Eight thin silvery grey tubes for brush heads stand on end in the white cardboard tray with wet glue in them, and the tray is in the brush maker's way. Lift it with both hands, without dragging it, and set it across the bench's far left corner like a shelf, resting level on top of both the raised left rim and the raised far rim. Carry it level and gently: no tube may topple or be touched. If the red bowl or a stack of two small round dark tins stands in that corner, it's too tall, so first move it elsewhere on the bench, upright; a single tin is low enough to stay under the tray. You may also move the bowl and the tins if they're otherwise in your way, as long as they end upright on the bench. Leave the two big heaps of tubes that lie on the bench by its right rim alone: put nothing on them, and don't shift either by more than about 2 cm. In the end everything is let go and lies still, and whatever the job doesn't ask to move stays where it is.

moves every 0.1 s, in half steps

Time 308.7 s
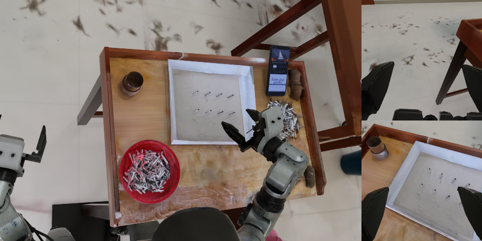C563 R611663298459559570588507546082e622662235 L493690286518528594598501481082e509684207

R480512511500498498492
R461522519500494498492
R443528529499492494495
R435528531498490492500
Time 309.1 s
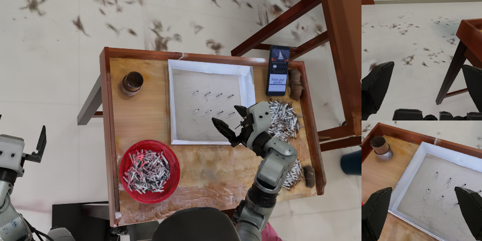C563 R604667302456559568586507550074e619664238 L493690286518528594598501481082e509684207

R431530532496490491500
R429530530494490491500
R428530528492492490500
R428530528492492490500
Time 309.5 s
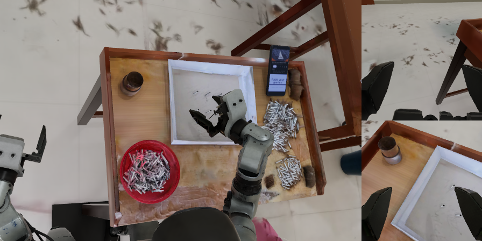C563 R591672307454563563583505556074e612665244 L493690286518528594598501481082e509684207

R430530526492494490500
R430532526492494492500
R430532526494496491500
R430534528496498493500
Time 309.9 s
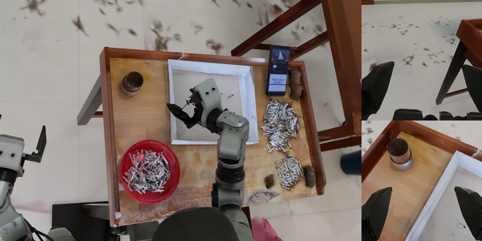C563 R577678311455568558581505558074e604666250 L493690286518528594598501481082e509684207

R433534529498498492500
R435534531500498492500
R460520521501500494500
R463516518
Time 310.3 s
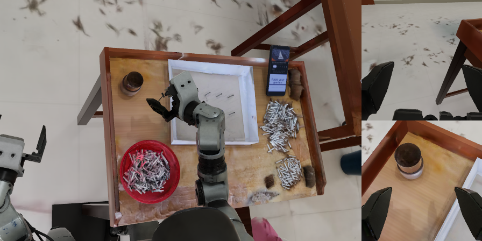C563 R568684315457571556581504558074e595667253 L493690286518528594598501481082e509684207

R462514521
R455514520
R467510519503498495500
R475504516
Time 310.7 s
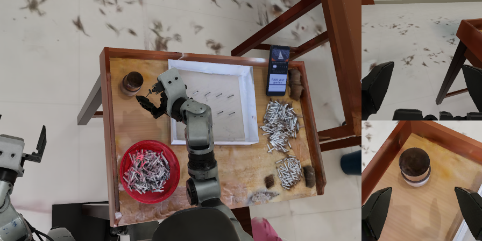C563 R562688317457572555581503559074e590667253 L493690286518528594598501481082e509684207

R476502513
R476500511
R478498511
R480496513506500499500
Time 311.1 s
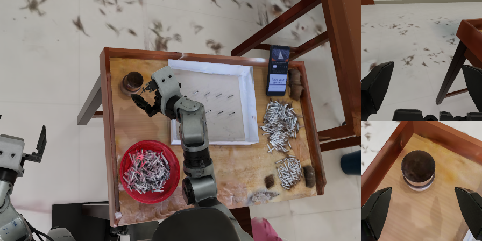C563 R559690319458572555581503558074e588667254 L493690286518528594598501481082e509684207

R478496511506500499500
R478494511506498499500
R482492510
R486490509
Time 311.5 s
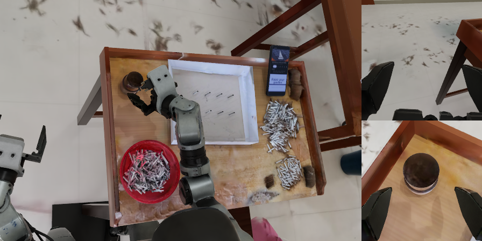C563 R557691319458572555581502558074e586666254 L493690286518528594598501481082e509684207

R487488507
R489486505
R489486505
R489486505
R489486505
R489486505
R489486505
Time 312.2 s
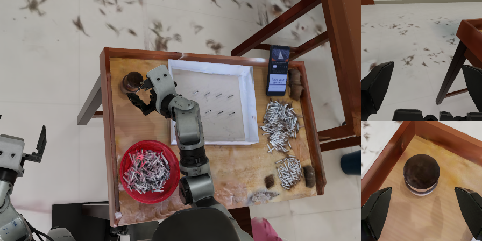C563 R557691320458572556581502558074e586666254 L493690286518528594598501481082e509684207

R491488504
R493492504
R494496501
R496496501
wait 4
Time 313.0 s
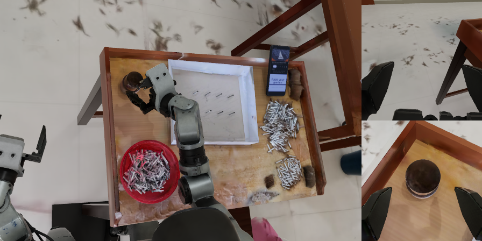C563 R556690320458571556581501559074e585666254 L493690286518528594598501481082e509684207

hold
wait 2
R494518510
R485538518
R484554520
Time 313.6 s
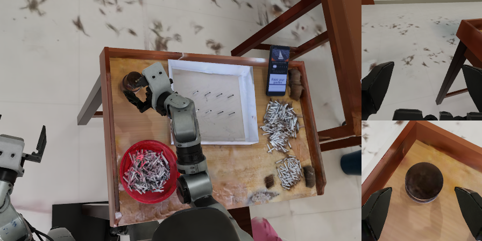C563 R555692321458571557580500559074e584666255 L493690286518528594598501481082e509684207

R488556519
R492540512
R492532508
R493526508
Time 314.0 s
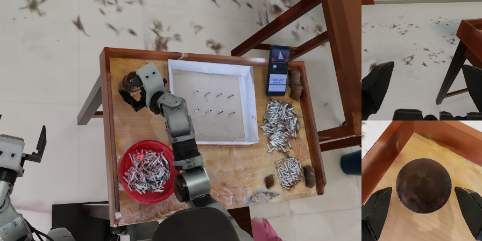C563 R554700324459571557581499559074e582664255 L493690286518528594598501481082e509684207

R493518506498500502460
R496510501498500502460
R498504498498500502460
R498504498500502502460
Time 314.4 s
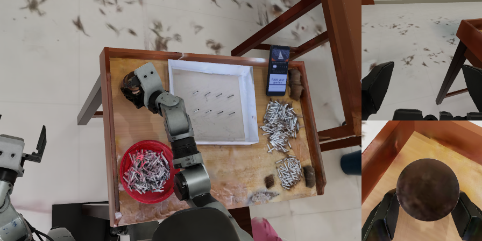C563 R553702325459571557580499559052e582663256 L493690286518528594598501481082e509684207

R498504498500502502460
R500502498498502502460
R500496498
R500488498
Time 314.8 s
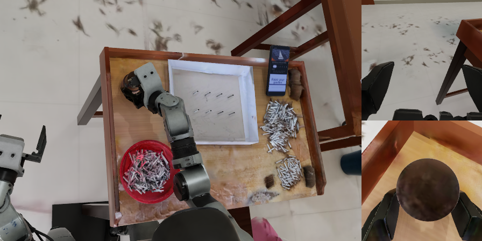C563 R553702325460572557581499559052e582664256 L493690286518528594598501481082e509684207

R498474498
R496460501
R497468505
R499480504
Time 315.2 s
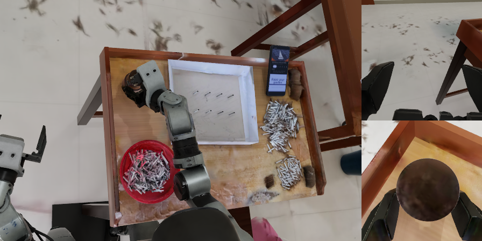C563 R553698324459572556582502558052e582663256 L493690286518528594598501481082e509684207

R499490504
R499490504
R499492504
R499492504
R499494504
R499494504
R499492504
R499492504
R499494504
R499494504
R499492504
R499494504
R510488498504492501490
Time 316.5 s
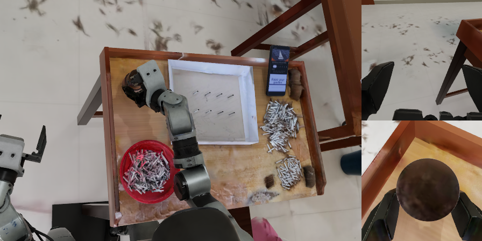C563 R553697324458572556581502558052e583664256 L493690286518528594598501481082e509684207

R521484491504486501490
R536474476504478501490
R545468463502472502490
R547464453502470502490
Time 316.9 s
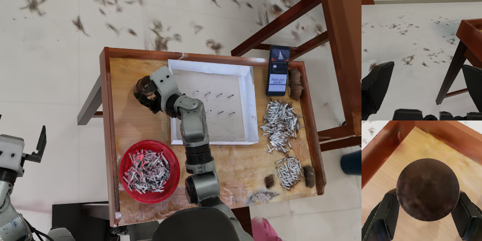C563 R560695320453572552575502566052e590666254 L493690286518528594598501481082e509684207

R544464449502470502490
R529470457503474503490
R531472456503478503490
R536474449501478506490
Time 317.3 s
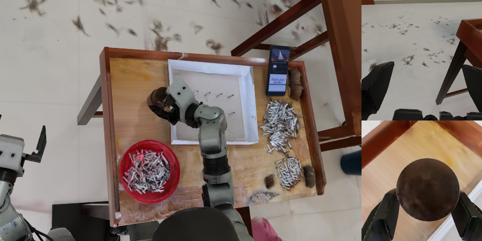C563 R568691312447572545565501576052e600668250 L493690286518528594598501481082e509684207

R535476455501482504490
R535474455503482505490
R542474450503482505490
R542480456503486503490
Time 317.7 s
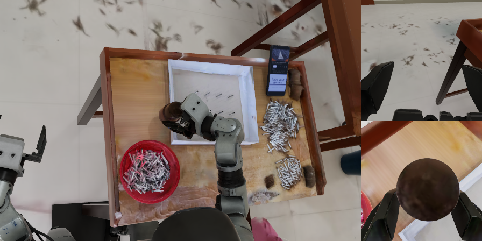C563 R577688301441572537555502584052e610668243 L493690286518528594598501481082e509684207

R537478455503486505490
R542480450503486505490
R543484454503490503490e549484454
R541486454505490503490e548480448
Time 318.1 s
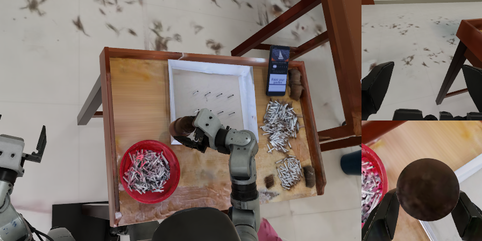C563 R583687293438572532548503588052e617667236 L493690286518528594598501481082e509684207

R541492446505490505490
R537494453503492505490
R540496456505492503490
R543506454507494503490
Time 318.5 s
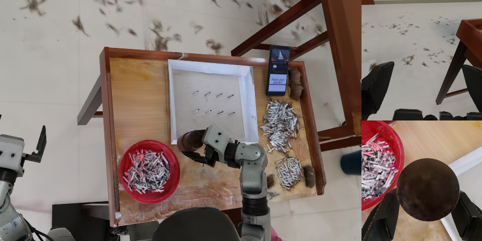C563 R590689282435571528542503591052e622665225 L493690286518528594598501481082e509684207

R540510456e524478443
R532514466506498501490e520478453
R523520476
R518528478
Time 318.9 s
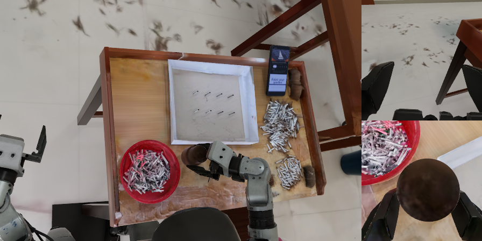C563 R594692276435571527539502592052e625663218 L493690286518528594598501481082e509684207

R517516486
R516516490
R515518495
R517522492500506500490e506492489
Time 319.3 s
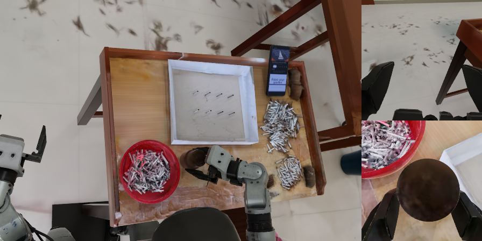C563 R594696273434570527539501592052e624664215 L493690286518528594598501481082e509684207

R515516493e508488490
R513514495
R510512500
R512514499
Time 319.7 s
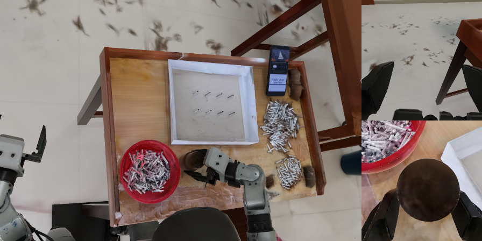C563 R595699273434570527539502592052e625663214 L493690286518528594598501481082e509684207

R512512499
R512514499
R512508499500504500519
R512504499500504500519
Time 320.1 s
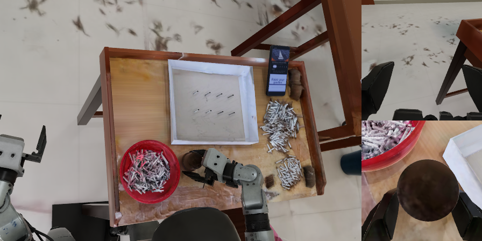C563 R594701273434570527539502592060e624664215 L493690286518528594598501481082e509684207

R512500499500506500515
R514502497498506500500
R514502497498506500500
R514502497
R514502497
R514502497
R514502497
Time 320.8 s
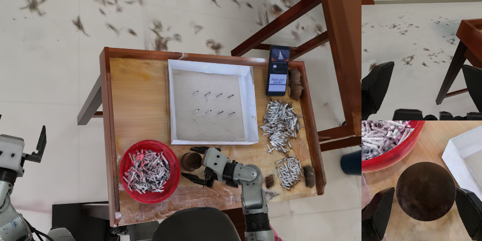C563 R594701273434570527539501592068e624664215 L493690286518528594598501481082e509684207

R514502497
R512500499
R510498500
R510498498
R510498498
R510498500
R508498500
R508500500
R508500498
R508498498
R508498498
R508500498
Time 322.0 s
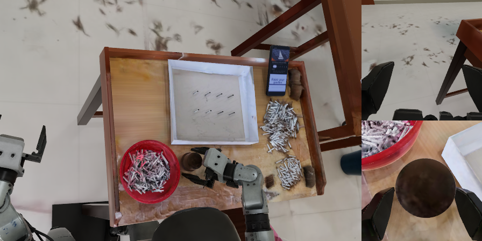C563 R595701273434570527540502592068e624664214 L493690286518528594598501481082e509684207

R514486497 L512500499502508508460
R519472494 L525502501504516518460
R526446490 L544502503505528532460
R532428489 L558504504507538539477
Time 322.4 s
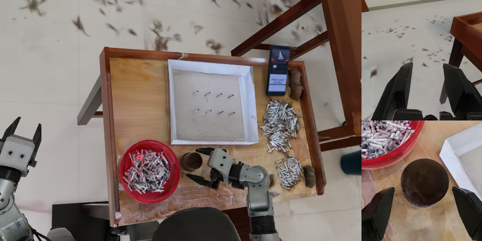C563 R597697272434570527540502592068e625662213 L496690286523527593596510474036e508684206

R534422488 L571502505508546547490
R532424489 L579502505509548551500
R530448497499500494500e524452499 L586498508510550555500
R528472506497498488500e523452511 L588496507510552555500
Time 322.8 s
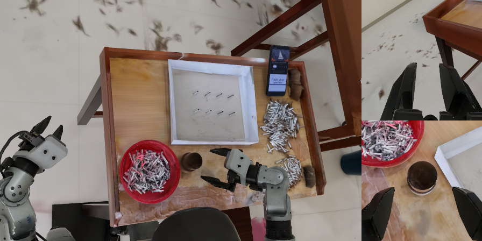C563 R602685270435572526539501592068e630655212 L510689288542533584574542447027e503683207

R533488511494494481500 L590492509512552553500
R540496514491494477500 L590492509512552553500
R553502519491490469500 L592494508514552552500
R562510521492486465500 L590494509512550553500
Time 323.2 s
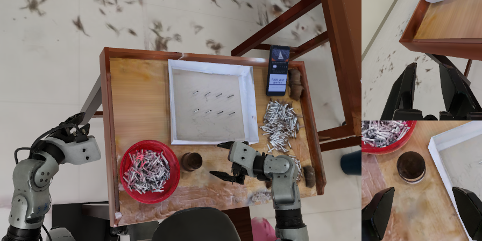C563 R606683273443579520533499594068e632649218 L523687291555541573541563434027e498681213

R562516523492486463471e508454545 L590496507512550553500
R560518522490486463471e504454548 L588500507512548553500
R554518521488486464469 L585506506510548553500
R548516522486488466483 L587506505510550555500
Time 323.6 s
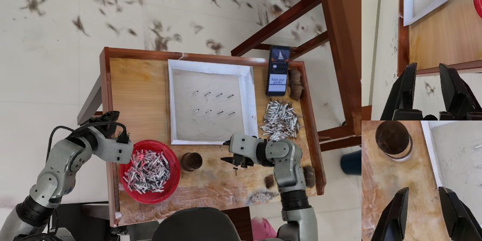C563 R613686279461592510519497598031e633642228 L542683294562555557492576435027e497678229

R551516519484488463492 L585510506510550555500
R555514517483488461500 L583514504512548555500
R553514517483488461500e484488549 L580522501512548555500
R553512517483488461500e482486549 L578524501512548555500
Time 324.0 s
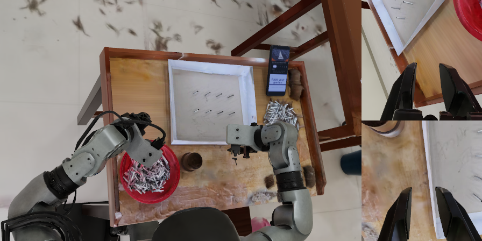C563 R617688284478598501509500600027e630642237 L556683295559568544455573449027e501672243

R552512515481488461500 L576528500512548555500
R554514513479490462500 L572532501510548555500
R550508514482490463500 L565534498509544549500
R548504514484492467500 L557534498508542545500
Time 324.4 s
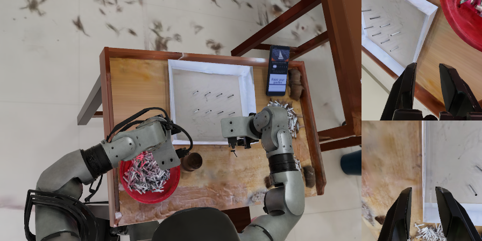C563 R623690289503599490497510599027e625642247 L573687294545583532419553477027e514663255

R543502509488494472500 L545532498508534537500
R538504504489496476500 L535526500507528531500
R529502502492498483500 L523516503507518521500
R523500501495500489500 L516508507505512515500
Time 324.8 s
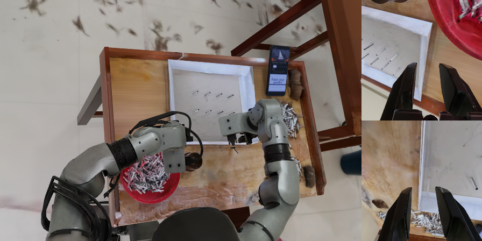C563 R627692290516598485493517598027e621641251 L580692292535590527408538494027e523658258

R516498500499502494500 L508500508504504507500
R513496501e499488504 L502494510
R508496500e498488502 L502490510
R506498499 L502488510
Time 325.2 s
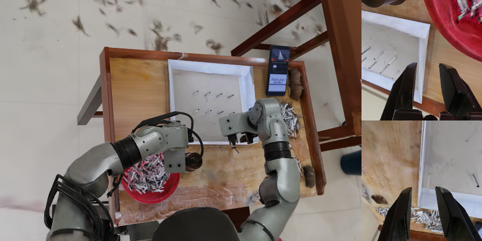C563 R628692290519597484492518598027e621640252 L580693292533591526407536496027e524657258

R508498498500506500500 L502488510
R508496500502506500500 L502488510
R506496501502506500500 L502488510
R506496501 L502488510
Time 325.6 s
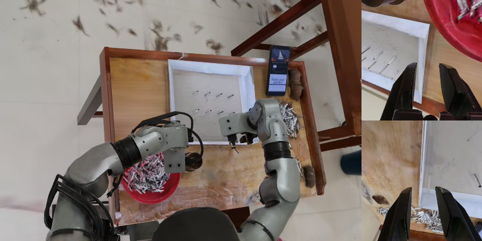C563 R628692290519597484493518598027e621640252 L580693292533591526407535495027e524657258

R508496500 L502488510
R508496500 L502488510
R506496501 L502490508
R506496501 L503492505
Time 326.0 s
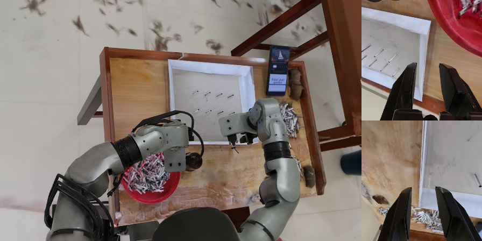C563 R628692290519597484493518598027e621640252 L580692293533590527407536495027e524656258

R506496501 L503494503
R506496501 L500496502
R506496501
R506496501
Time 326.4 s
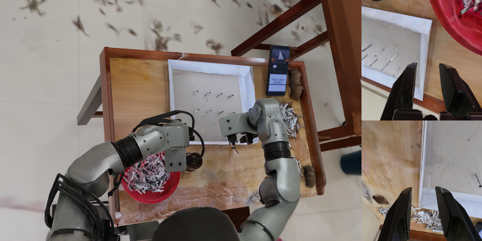C563 R628692290519597484493518598027e621639252 L580692293533590528407536496027e525656258

R506496501
R506496501
R506496501
R504496501
R504496501
R506496501e497470507
R504496501e489444515
R507502494
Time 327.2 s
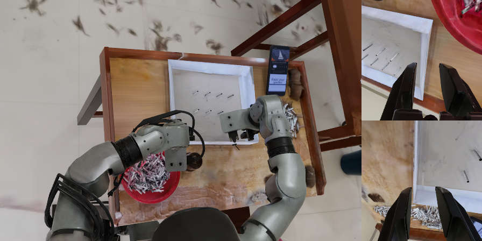C563 R627690292519597487491515599027e620635254 L581692293534590528407536495027e525656258

R514514481494508499500
R515512482496508499500
R509500496
R508498500
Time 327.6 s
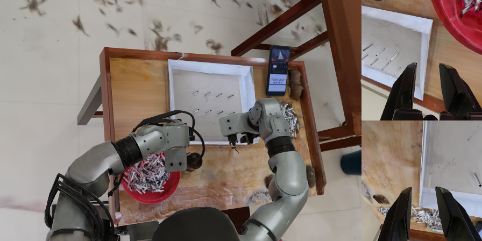C563 R628692290519597484493518598027e619633254 L581692293534590528407536495027e525656258

R506498501
R506498501
R506498501
R506498501
R506498501
R506496501
R506496501
R506498501
R510512498507504503500 L507516503
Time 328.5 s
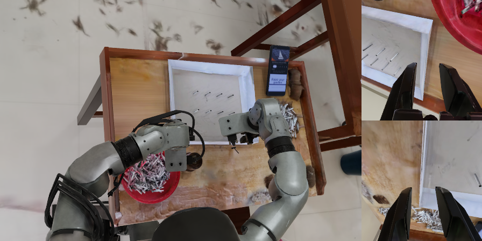C563 R628692290519597484493518598027e620633254 L581692293534590528407536495027e525656258

R513524495511504504500 L512530508498502502500
R511534494511504504500 L514542509
R505534497511504504500 L512542508
R506530499509504502500 L506538507
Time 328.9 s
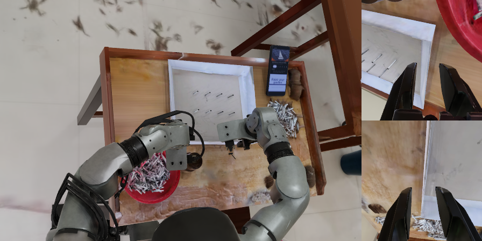C563 R629698288518598487493514599027e621634252 L583697294533590527407536495027e529656257

R506516501506504501500 L501524506
R509512502504504499500 L503518505
R507514503 L505516503
R508516500 L505516503
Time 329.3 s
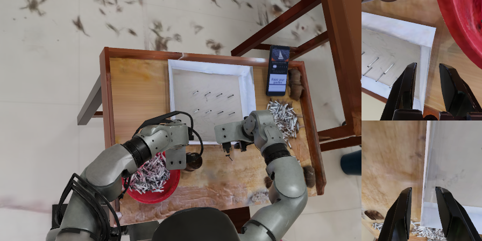C563 R629701288517598489493512599027e621636252 L584701295533590527407536495027e531656257

R510514500 L503516503
R510510500 L502514502
R508510500504504499495 L502514502500502502495
R509512502504504499495 L502514502500502502495
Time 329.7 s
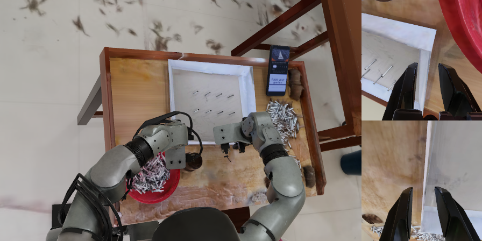C563 R629704287517598490493512599025e621637252 L585703296533590527407536495025e533655256

R508508500502504500494 L502510502500502502494
R509502502502504500494 L498508500500500502494
R511498502502504500494 L498504500500502502494
R508498500502504500494 L500502500500502502494
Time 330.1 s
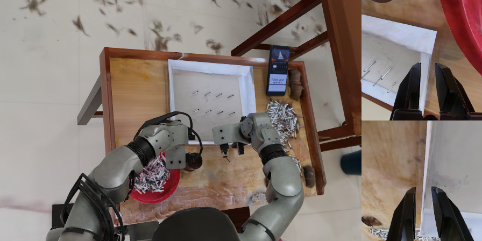C563 R629705287517598490493511599016e621638252 L585704296533591527407535495015e535655256

R508500500502504500494 L498502500500502502494
R506500501502504500495 L500502498500502502495
R508498500502504500495 L500502498500502500495
R508498500502504500495 L500502500502500500495
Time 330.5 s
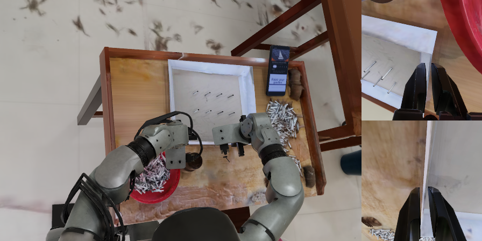C563 R629705287516598490493511599008e621638252 L585704296533591526406535496007e535654256

R508498500502504500495 L500502498500500500495
R508498500502504500495 L500502498500500502495
R508498500 L500502498500502502495
R508498500 L498504500500500502507
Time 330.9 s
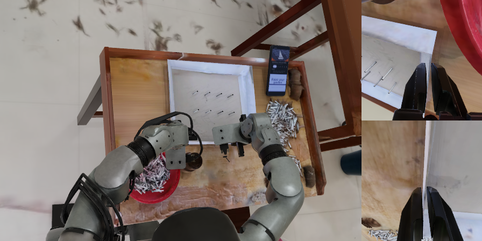C563 R629705288516598491493510599005e621638252 L585704296533591527406535496007e535655256

R508498500500504498507 L498504500
R508498500 L496504501
R508498498 L496502501
R506498499
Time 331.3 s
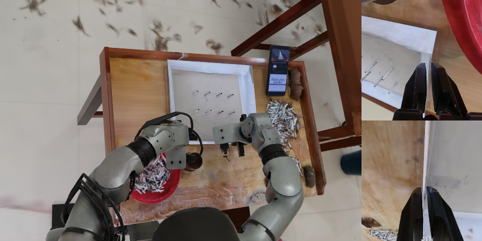C563 R629705288516598491493510599005e621638252 L586704295533591527406535496007e535655256

R506498499
R506498499
R506498499
R506498499
R506498499
R506498499
R506498499
R506498499
R506498499
R506496499502502500500
R506496499504502499500 L500498500
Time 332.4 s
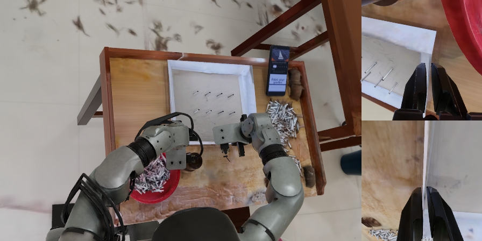C563 R630705288516598491494510599005e621638252 L586704295533590527406535497007e535655256

R502492500506502499500 L500496500
R502490502506500501500 L498492502
R500490502 L498488502500500500505
R501488504506500501505 L498486502
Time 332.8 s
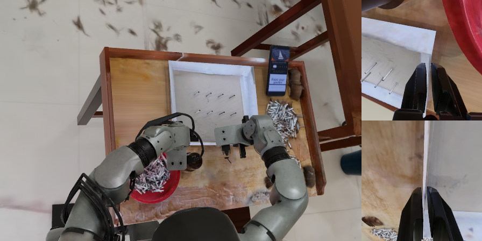C563 R630704287516599493494508599005e622636251 L586703295533591526406535497007e535655256

R501488504 L498486502
R499490506 L499486504
R499492506 L499490504
R501494506 L501492504
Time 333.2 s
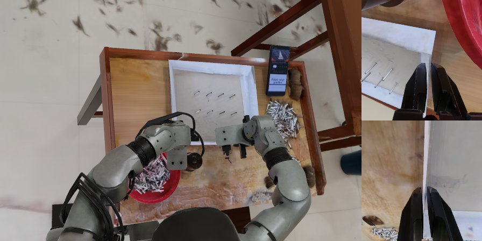C563 R630703287515599494494507600004e623635250 L586702295533591526406534498007e534654256

R501496506 L501494504
R503496505 L501494504
R503496505 L501494504
R501496506 L501494504
R503496505 L501494504
R503496505 L501494504
R503496505 L501496504
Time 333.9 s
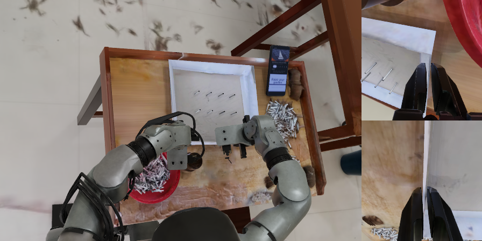C563 R630702287515599494494507600004e623635250 L586702295532591526406534497007e534654256

R503496503
R503498503
R503498503
R503498503
R503498503
R503498503
R503494503 L500496502
R505492503 L500492500
R504484501 L500484500
R502476502 L502476500
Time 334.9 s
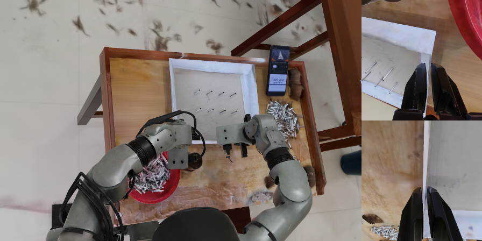C563 R630701288515599495494506600004e623634250 L586700295533591527406535497007e534654257

R504470499 L502470498
R502468500 L502466498
R502464500 L502464498
R502462502 L502462500502500500500
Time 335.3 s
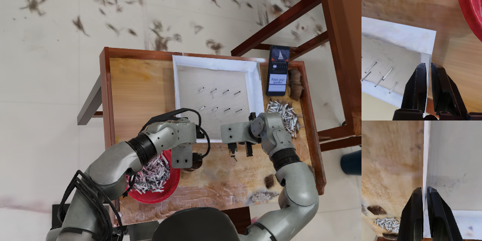C563 R630696287515599495494506600004e624632248 L586695295533591527406535497007e532653257

R500462502502500500500 L502462498
R500464502 L500462498
R498468502 L498466498
R495472503 L495470497
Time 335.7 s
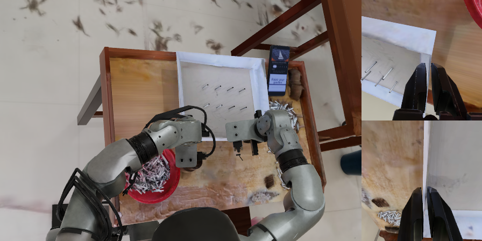C563 R629689288515599495495506600004e625628247 L586688296532590528406535497007e531651259

R493478504504498499500 L491478496500498498500
R489484505504496499500 L487484497
R487490507 L487490495500496498500
R487494507502496498500 L485496495
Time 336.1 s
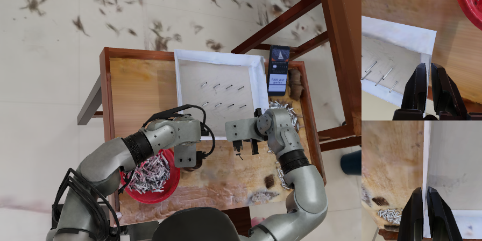C563 R627687288515599496493505600004e625627246 L583686295532590529406535496007e529651259

R491496506 L489498496
R491498506 L491498498
R497498505 L495500497
R499498504
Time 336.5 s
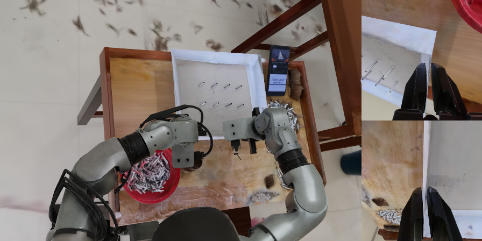C563 R626686288515599496492505600004e625627246 L582685295532590529407535495007e527652259

R501498504
R501498504
R501498504
R501498506
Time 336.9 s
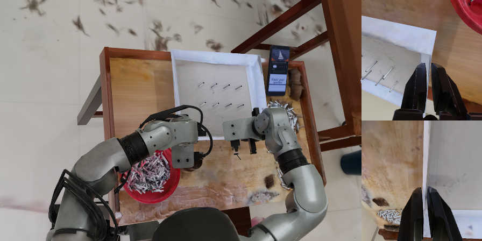C563 R626687288515599496492505600004e625627246 L582685295532590529407535495007e527653259

R501498506
R501498506
R501498506
R501498506
R501498506
R501498506
R501498506
R501498504
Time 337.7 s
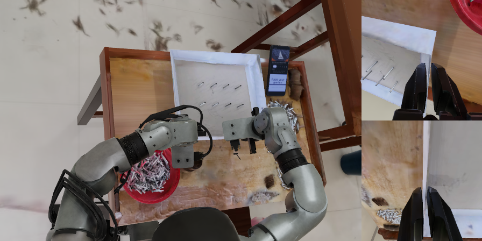C563 R626687288515599496492505600004e625627247 L582685295532590529407535494007e527653259

hold
hold
R498500502500498500500 L496500499500498500500
R495500503 L492500500
R489498505500496500500 L487500499500496500500
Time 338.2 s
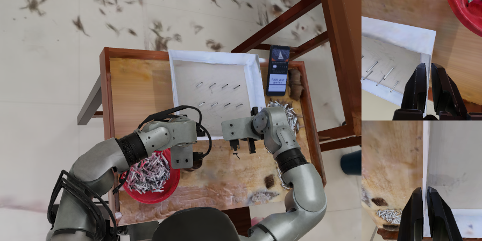C563 R625687288515599496491505599004e625627247 L581686295532590529407536494007e526653259

R483498506 L483498498
R477498507502494500500 L477498497500494500500
R475498508 L475498497500494500500
R475498508500494500500 L475498497500494500500
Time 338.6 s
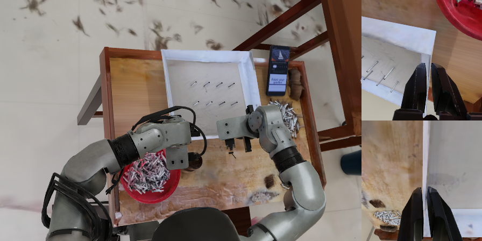C563 R621687289516599497488505599004e624627248 L577686294532590529407536491007e522655259

R475500509500494500500 L475498497502494500500e472498504
R475500508500494500500 L475498497502494500500e470496505
R477500505500494500500 L476500495500494500500
R479498505500496498500 L478500495498494500500
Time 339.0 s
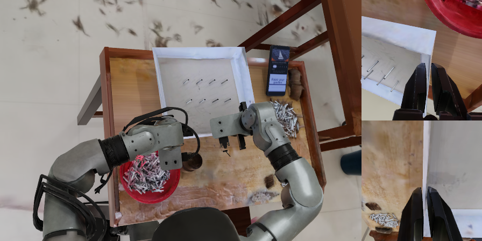C563 R617687291515599498485505599004e623628249 L573685294531590532407536489007e517655259

R477498505500494498500 L476500495498492500500
R475498508 L474500495498492500500
R475498508500494500500e488490513 L473500498500492500500e471492500
R473498508500494500500e487488513 L473498498500494500500e470488503
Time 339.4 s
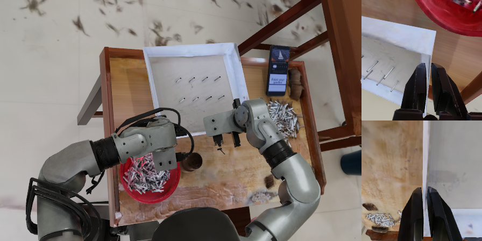C563 R612686292516599499480504598004e621627252 L568685294529590533408536484007e513656259

R474502504498494500500 L476500495498494500500
R477506499 L476504493498494500500
R476504503500496500500 L474502495498494500500
R475502506500494500500 L475500497500494500500
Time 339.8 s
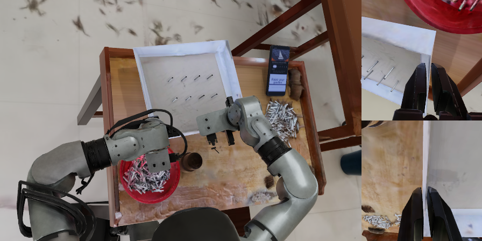C563 R608687293516599499477505597004e619627254 L563685293528590534408535482007e509655258

R475500506 L475500497500492500500e473486500
R475500508500494500500 L475498497500492500500e471482500
R475498508 L475500497498492500500
R477498507500494500500 L477502497498494498500
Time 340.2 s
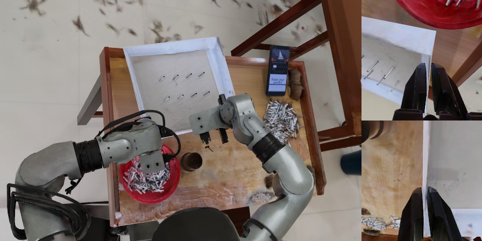C563 R604687294516599499474505596004e617627255 L559685292526590535409535479007e505653258

R475498508 L475500497500494498500
R475498508500494500500 L475500497500492498500
R475496509502494500500e480488513 L475498499500492498500e476486495
R476494511e480486513 L476496501500492498500e477482497
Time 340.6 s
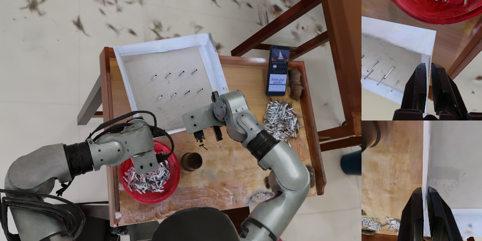C563 R599686295516599500470505595004e615627258 L554685292525590536410536475007e500653257

R475500508500496500500 L475500497498492500500
R477504505498496500500 L476504495498492500500
R475500508500496500500 L475500499500492500500
R475498508500496500500 L475500499500494498500
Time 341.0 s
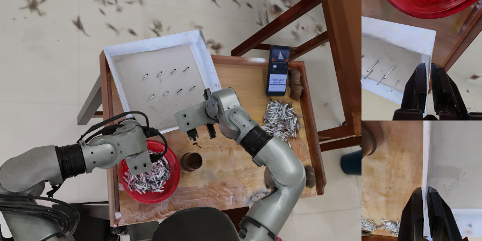C563 R595687296516599500467505594004e612626260 L550685291524590536411535472007e497651256

R475498509500496500500 L475498499500494498500
R475498509500494500500 L475498499500492498500e478486493
R475496509 L475498499500492498500e480484492
R476496511500496500500 L473500500500492500500
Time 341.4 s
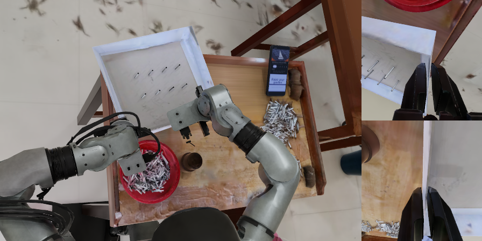C563 R589687297516599501463505593004e608627262 L545685291522590537412535468007e493650254

R476498511500496500500 L474502502500492500500
R476498511502496502500 L474504502500492500500
R475500509502496502500e477492509 L475506499500492498500
R474502512502496500500e474492510 L474506502500492498500
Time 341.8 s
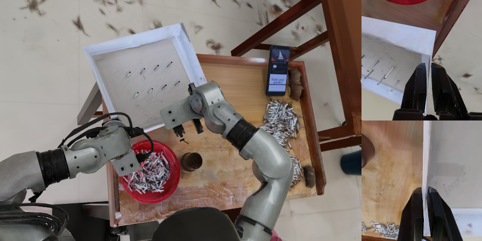C563 R585688298516599502460505591004e605627264 L541686290521590538413535465007e490649252

R475506509500496500500 L474508502500492498500
R477508509500496500500 L473510500500492500500
R476506511500494500500 L476510501500492500500
R476506511 L476510501500494500500
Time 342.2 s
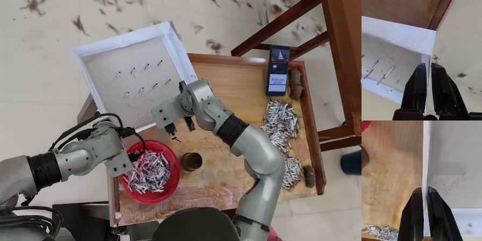C563 R580689299516599501457506590004e600628265 L537688290519591538414534461007e487649250

R480504511502496502500 L478508501500494500500
R486502509 L482506502
R486502509502496502500 L484504501500494500500
R484500510 L482504502
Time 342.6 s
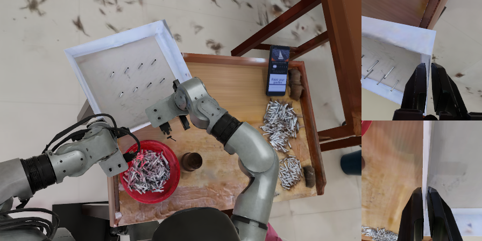C563 R578690300516599502455506589004e598629266 L534689290519591538415534460007e486649248

R486500509 L484504501
R488498509502498500500 L486502503502496500500
R490496508 L486502503
R493496508 L490500502
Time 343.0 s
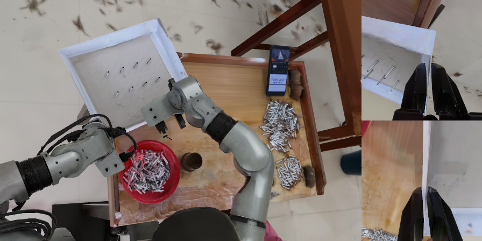C563 R575691301516599502454506588004e596630267 L532689290518591538416534459007e484649247

R497494507 L495500503
R499494506
R501496506 L497500503
R501496506
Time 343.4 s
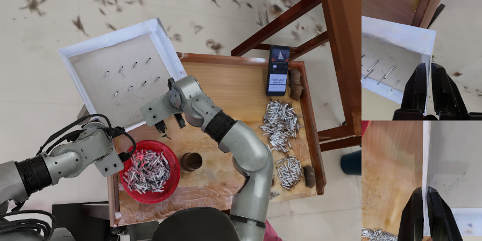C563 R575691301516599502454506588004e595630267 L532689290518590539416535459007e484649247

R501496504
R501496504
R501496504 L497500503
R501496504
R501496504
R501496504
R501496504
R501496504
R501496504
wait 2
R500502502502498502500 L500506500
R500504502 L500508500
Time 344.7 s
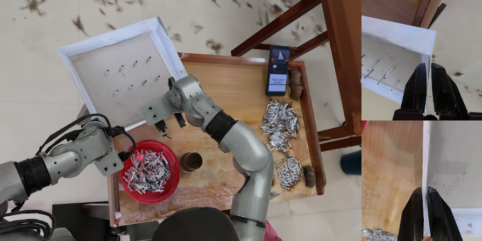C563 R575691301516599503453505588004e595630267 L532689290519590540416535459007e484649247

R500508500 L500512498502498502500
R500512498502500502500 L502516498
R502514498 L501516496
R502514498 L502516498500500502500
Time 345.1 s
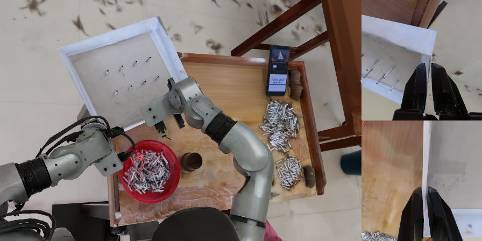C563 R575692302515599505453503588004e596630267 L532691290518589541416536459007e484650246

R502512500502500502500 L502514498
R500510500 L502514498
R500508498 L499512496
R500508498 L501510496
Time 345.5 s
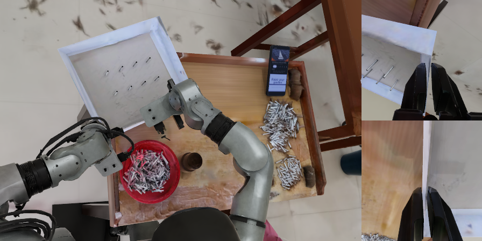C563 R575693302514599506453502588004e596631267 L532692291518589542416536459007e484651246

R500506498 L501508496
R500504498 L499506496
L501506496
L501506496
L501506496
L501506496
L501506496
L499504496
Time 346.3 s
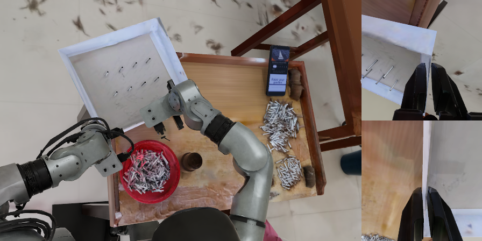C563 R575694301514599506453502588004e596631267 L532693290518589542416536459007e484651246

L499502496
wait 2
R500500500500500500509 L500502498500502502508
hold
R500498500500500500514 L500502498500500500514
hold
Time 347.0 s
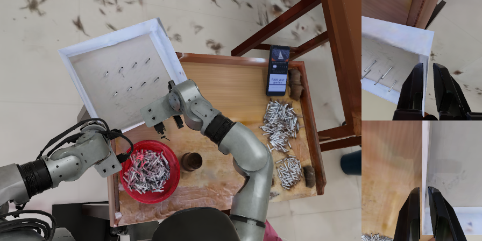C563 R575694302515599506454501589012e596631267 L531694290516590541416535458015e484651246

R497498497
R495498497498498500493 L504494501502502500492
R495498497 L504492501
R493496497 L504492501
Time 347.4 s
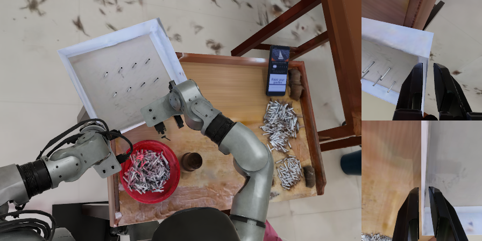C563 R576694302515599506455501589010e596631267 L531694290516590541416534458013e484652246

R493494497498496500514 L502492502502502498514
R493492497498496500514 L502490502502502498514
R493486495498496500516 L502480498502502498516
R495478495498498500509 L503472495502502498509
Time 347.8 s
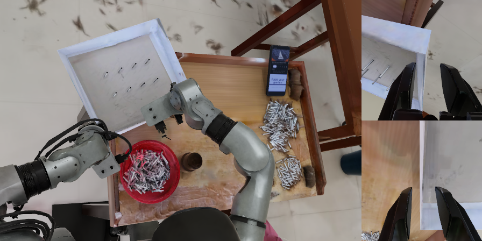C563 R575693302515599507454501589026e596631267 L530693289515590541416533458029e484651246

R492456493498498500505 L497452488502502498505
R490440492 L494438483
R485426489 L489422478
R483420487495496503500 L490416474
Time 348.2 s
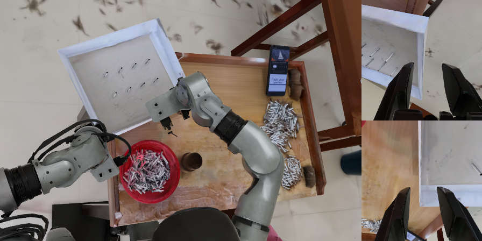C563 R575681303517598508454500589030e597624266 L527682287514590542416533457034e481646243

R485448487495496503500 L498442482
R487478488495496503500 L508472490
R490498490495498503500 L510492498
R490498494 L506494501
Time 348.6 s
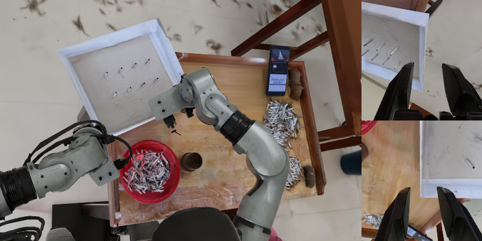C563 R575676302516598507454501589030e598621265 L526677285515590541416534458034e479643242

R491498496 L506494501
R491498496 L506496501
R491498496 L506496501
R490500494 L504496501
R490500494 L504496501
R490500494 L504496501
R491498496 L504496501
R491498496 L504496501
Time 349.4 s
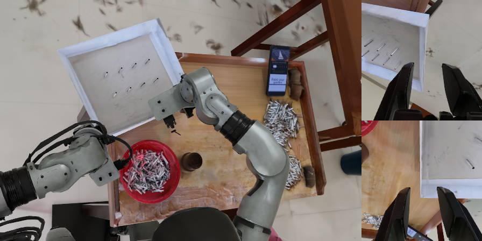C563 R575676302516599507454501589030e598621265 L526677285515590541416534458034e479643242

R493500495 L504496501
R493500497 L504496501
R493500497 L504496501
R493500497 L504496501
R493500497 L504496501
R493500497 L504498501
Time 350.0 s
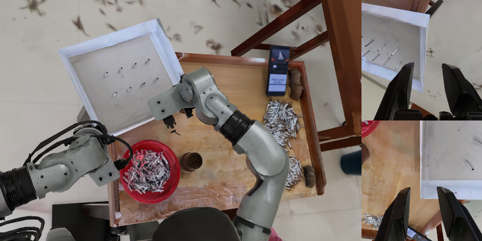C563 R574676302515599507454501589030e598621265 L526677285516590541416534458034e479643242

R495500497 L502498502
L502498502
L504498501
L502498502
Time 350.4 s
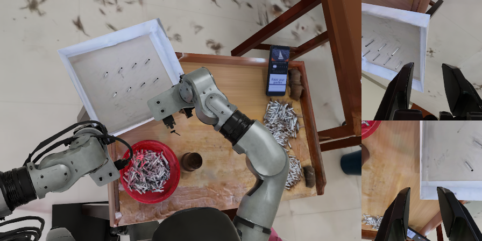C563 R574676301515599506454501589030e598621265 L526677285516590541416534458034e479643242

L502498502
L502498502
L502498502
L502498502
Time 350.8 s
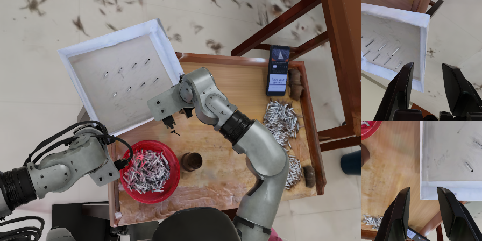C563 R574676301515599506454501589030e598621265 L526677285516590541416534458034e479643242

hold
hold
hold
hold
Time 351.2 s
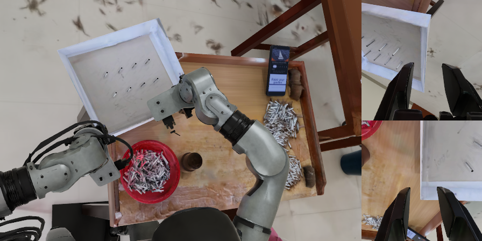C563 R574676301515599506453501589030e598621265 L527677285516589542416535459034e479643242

done
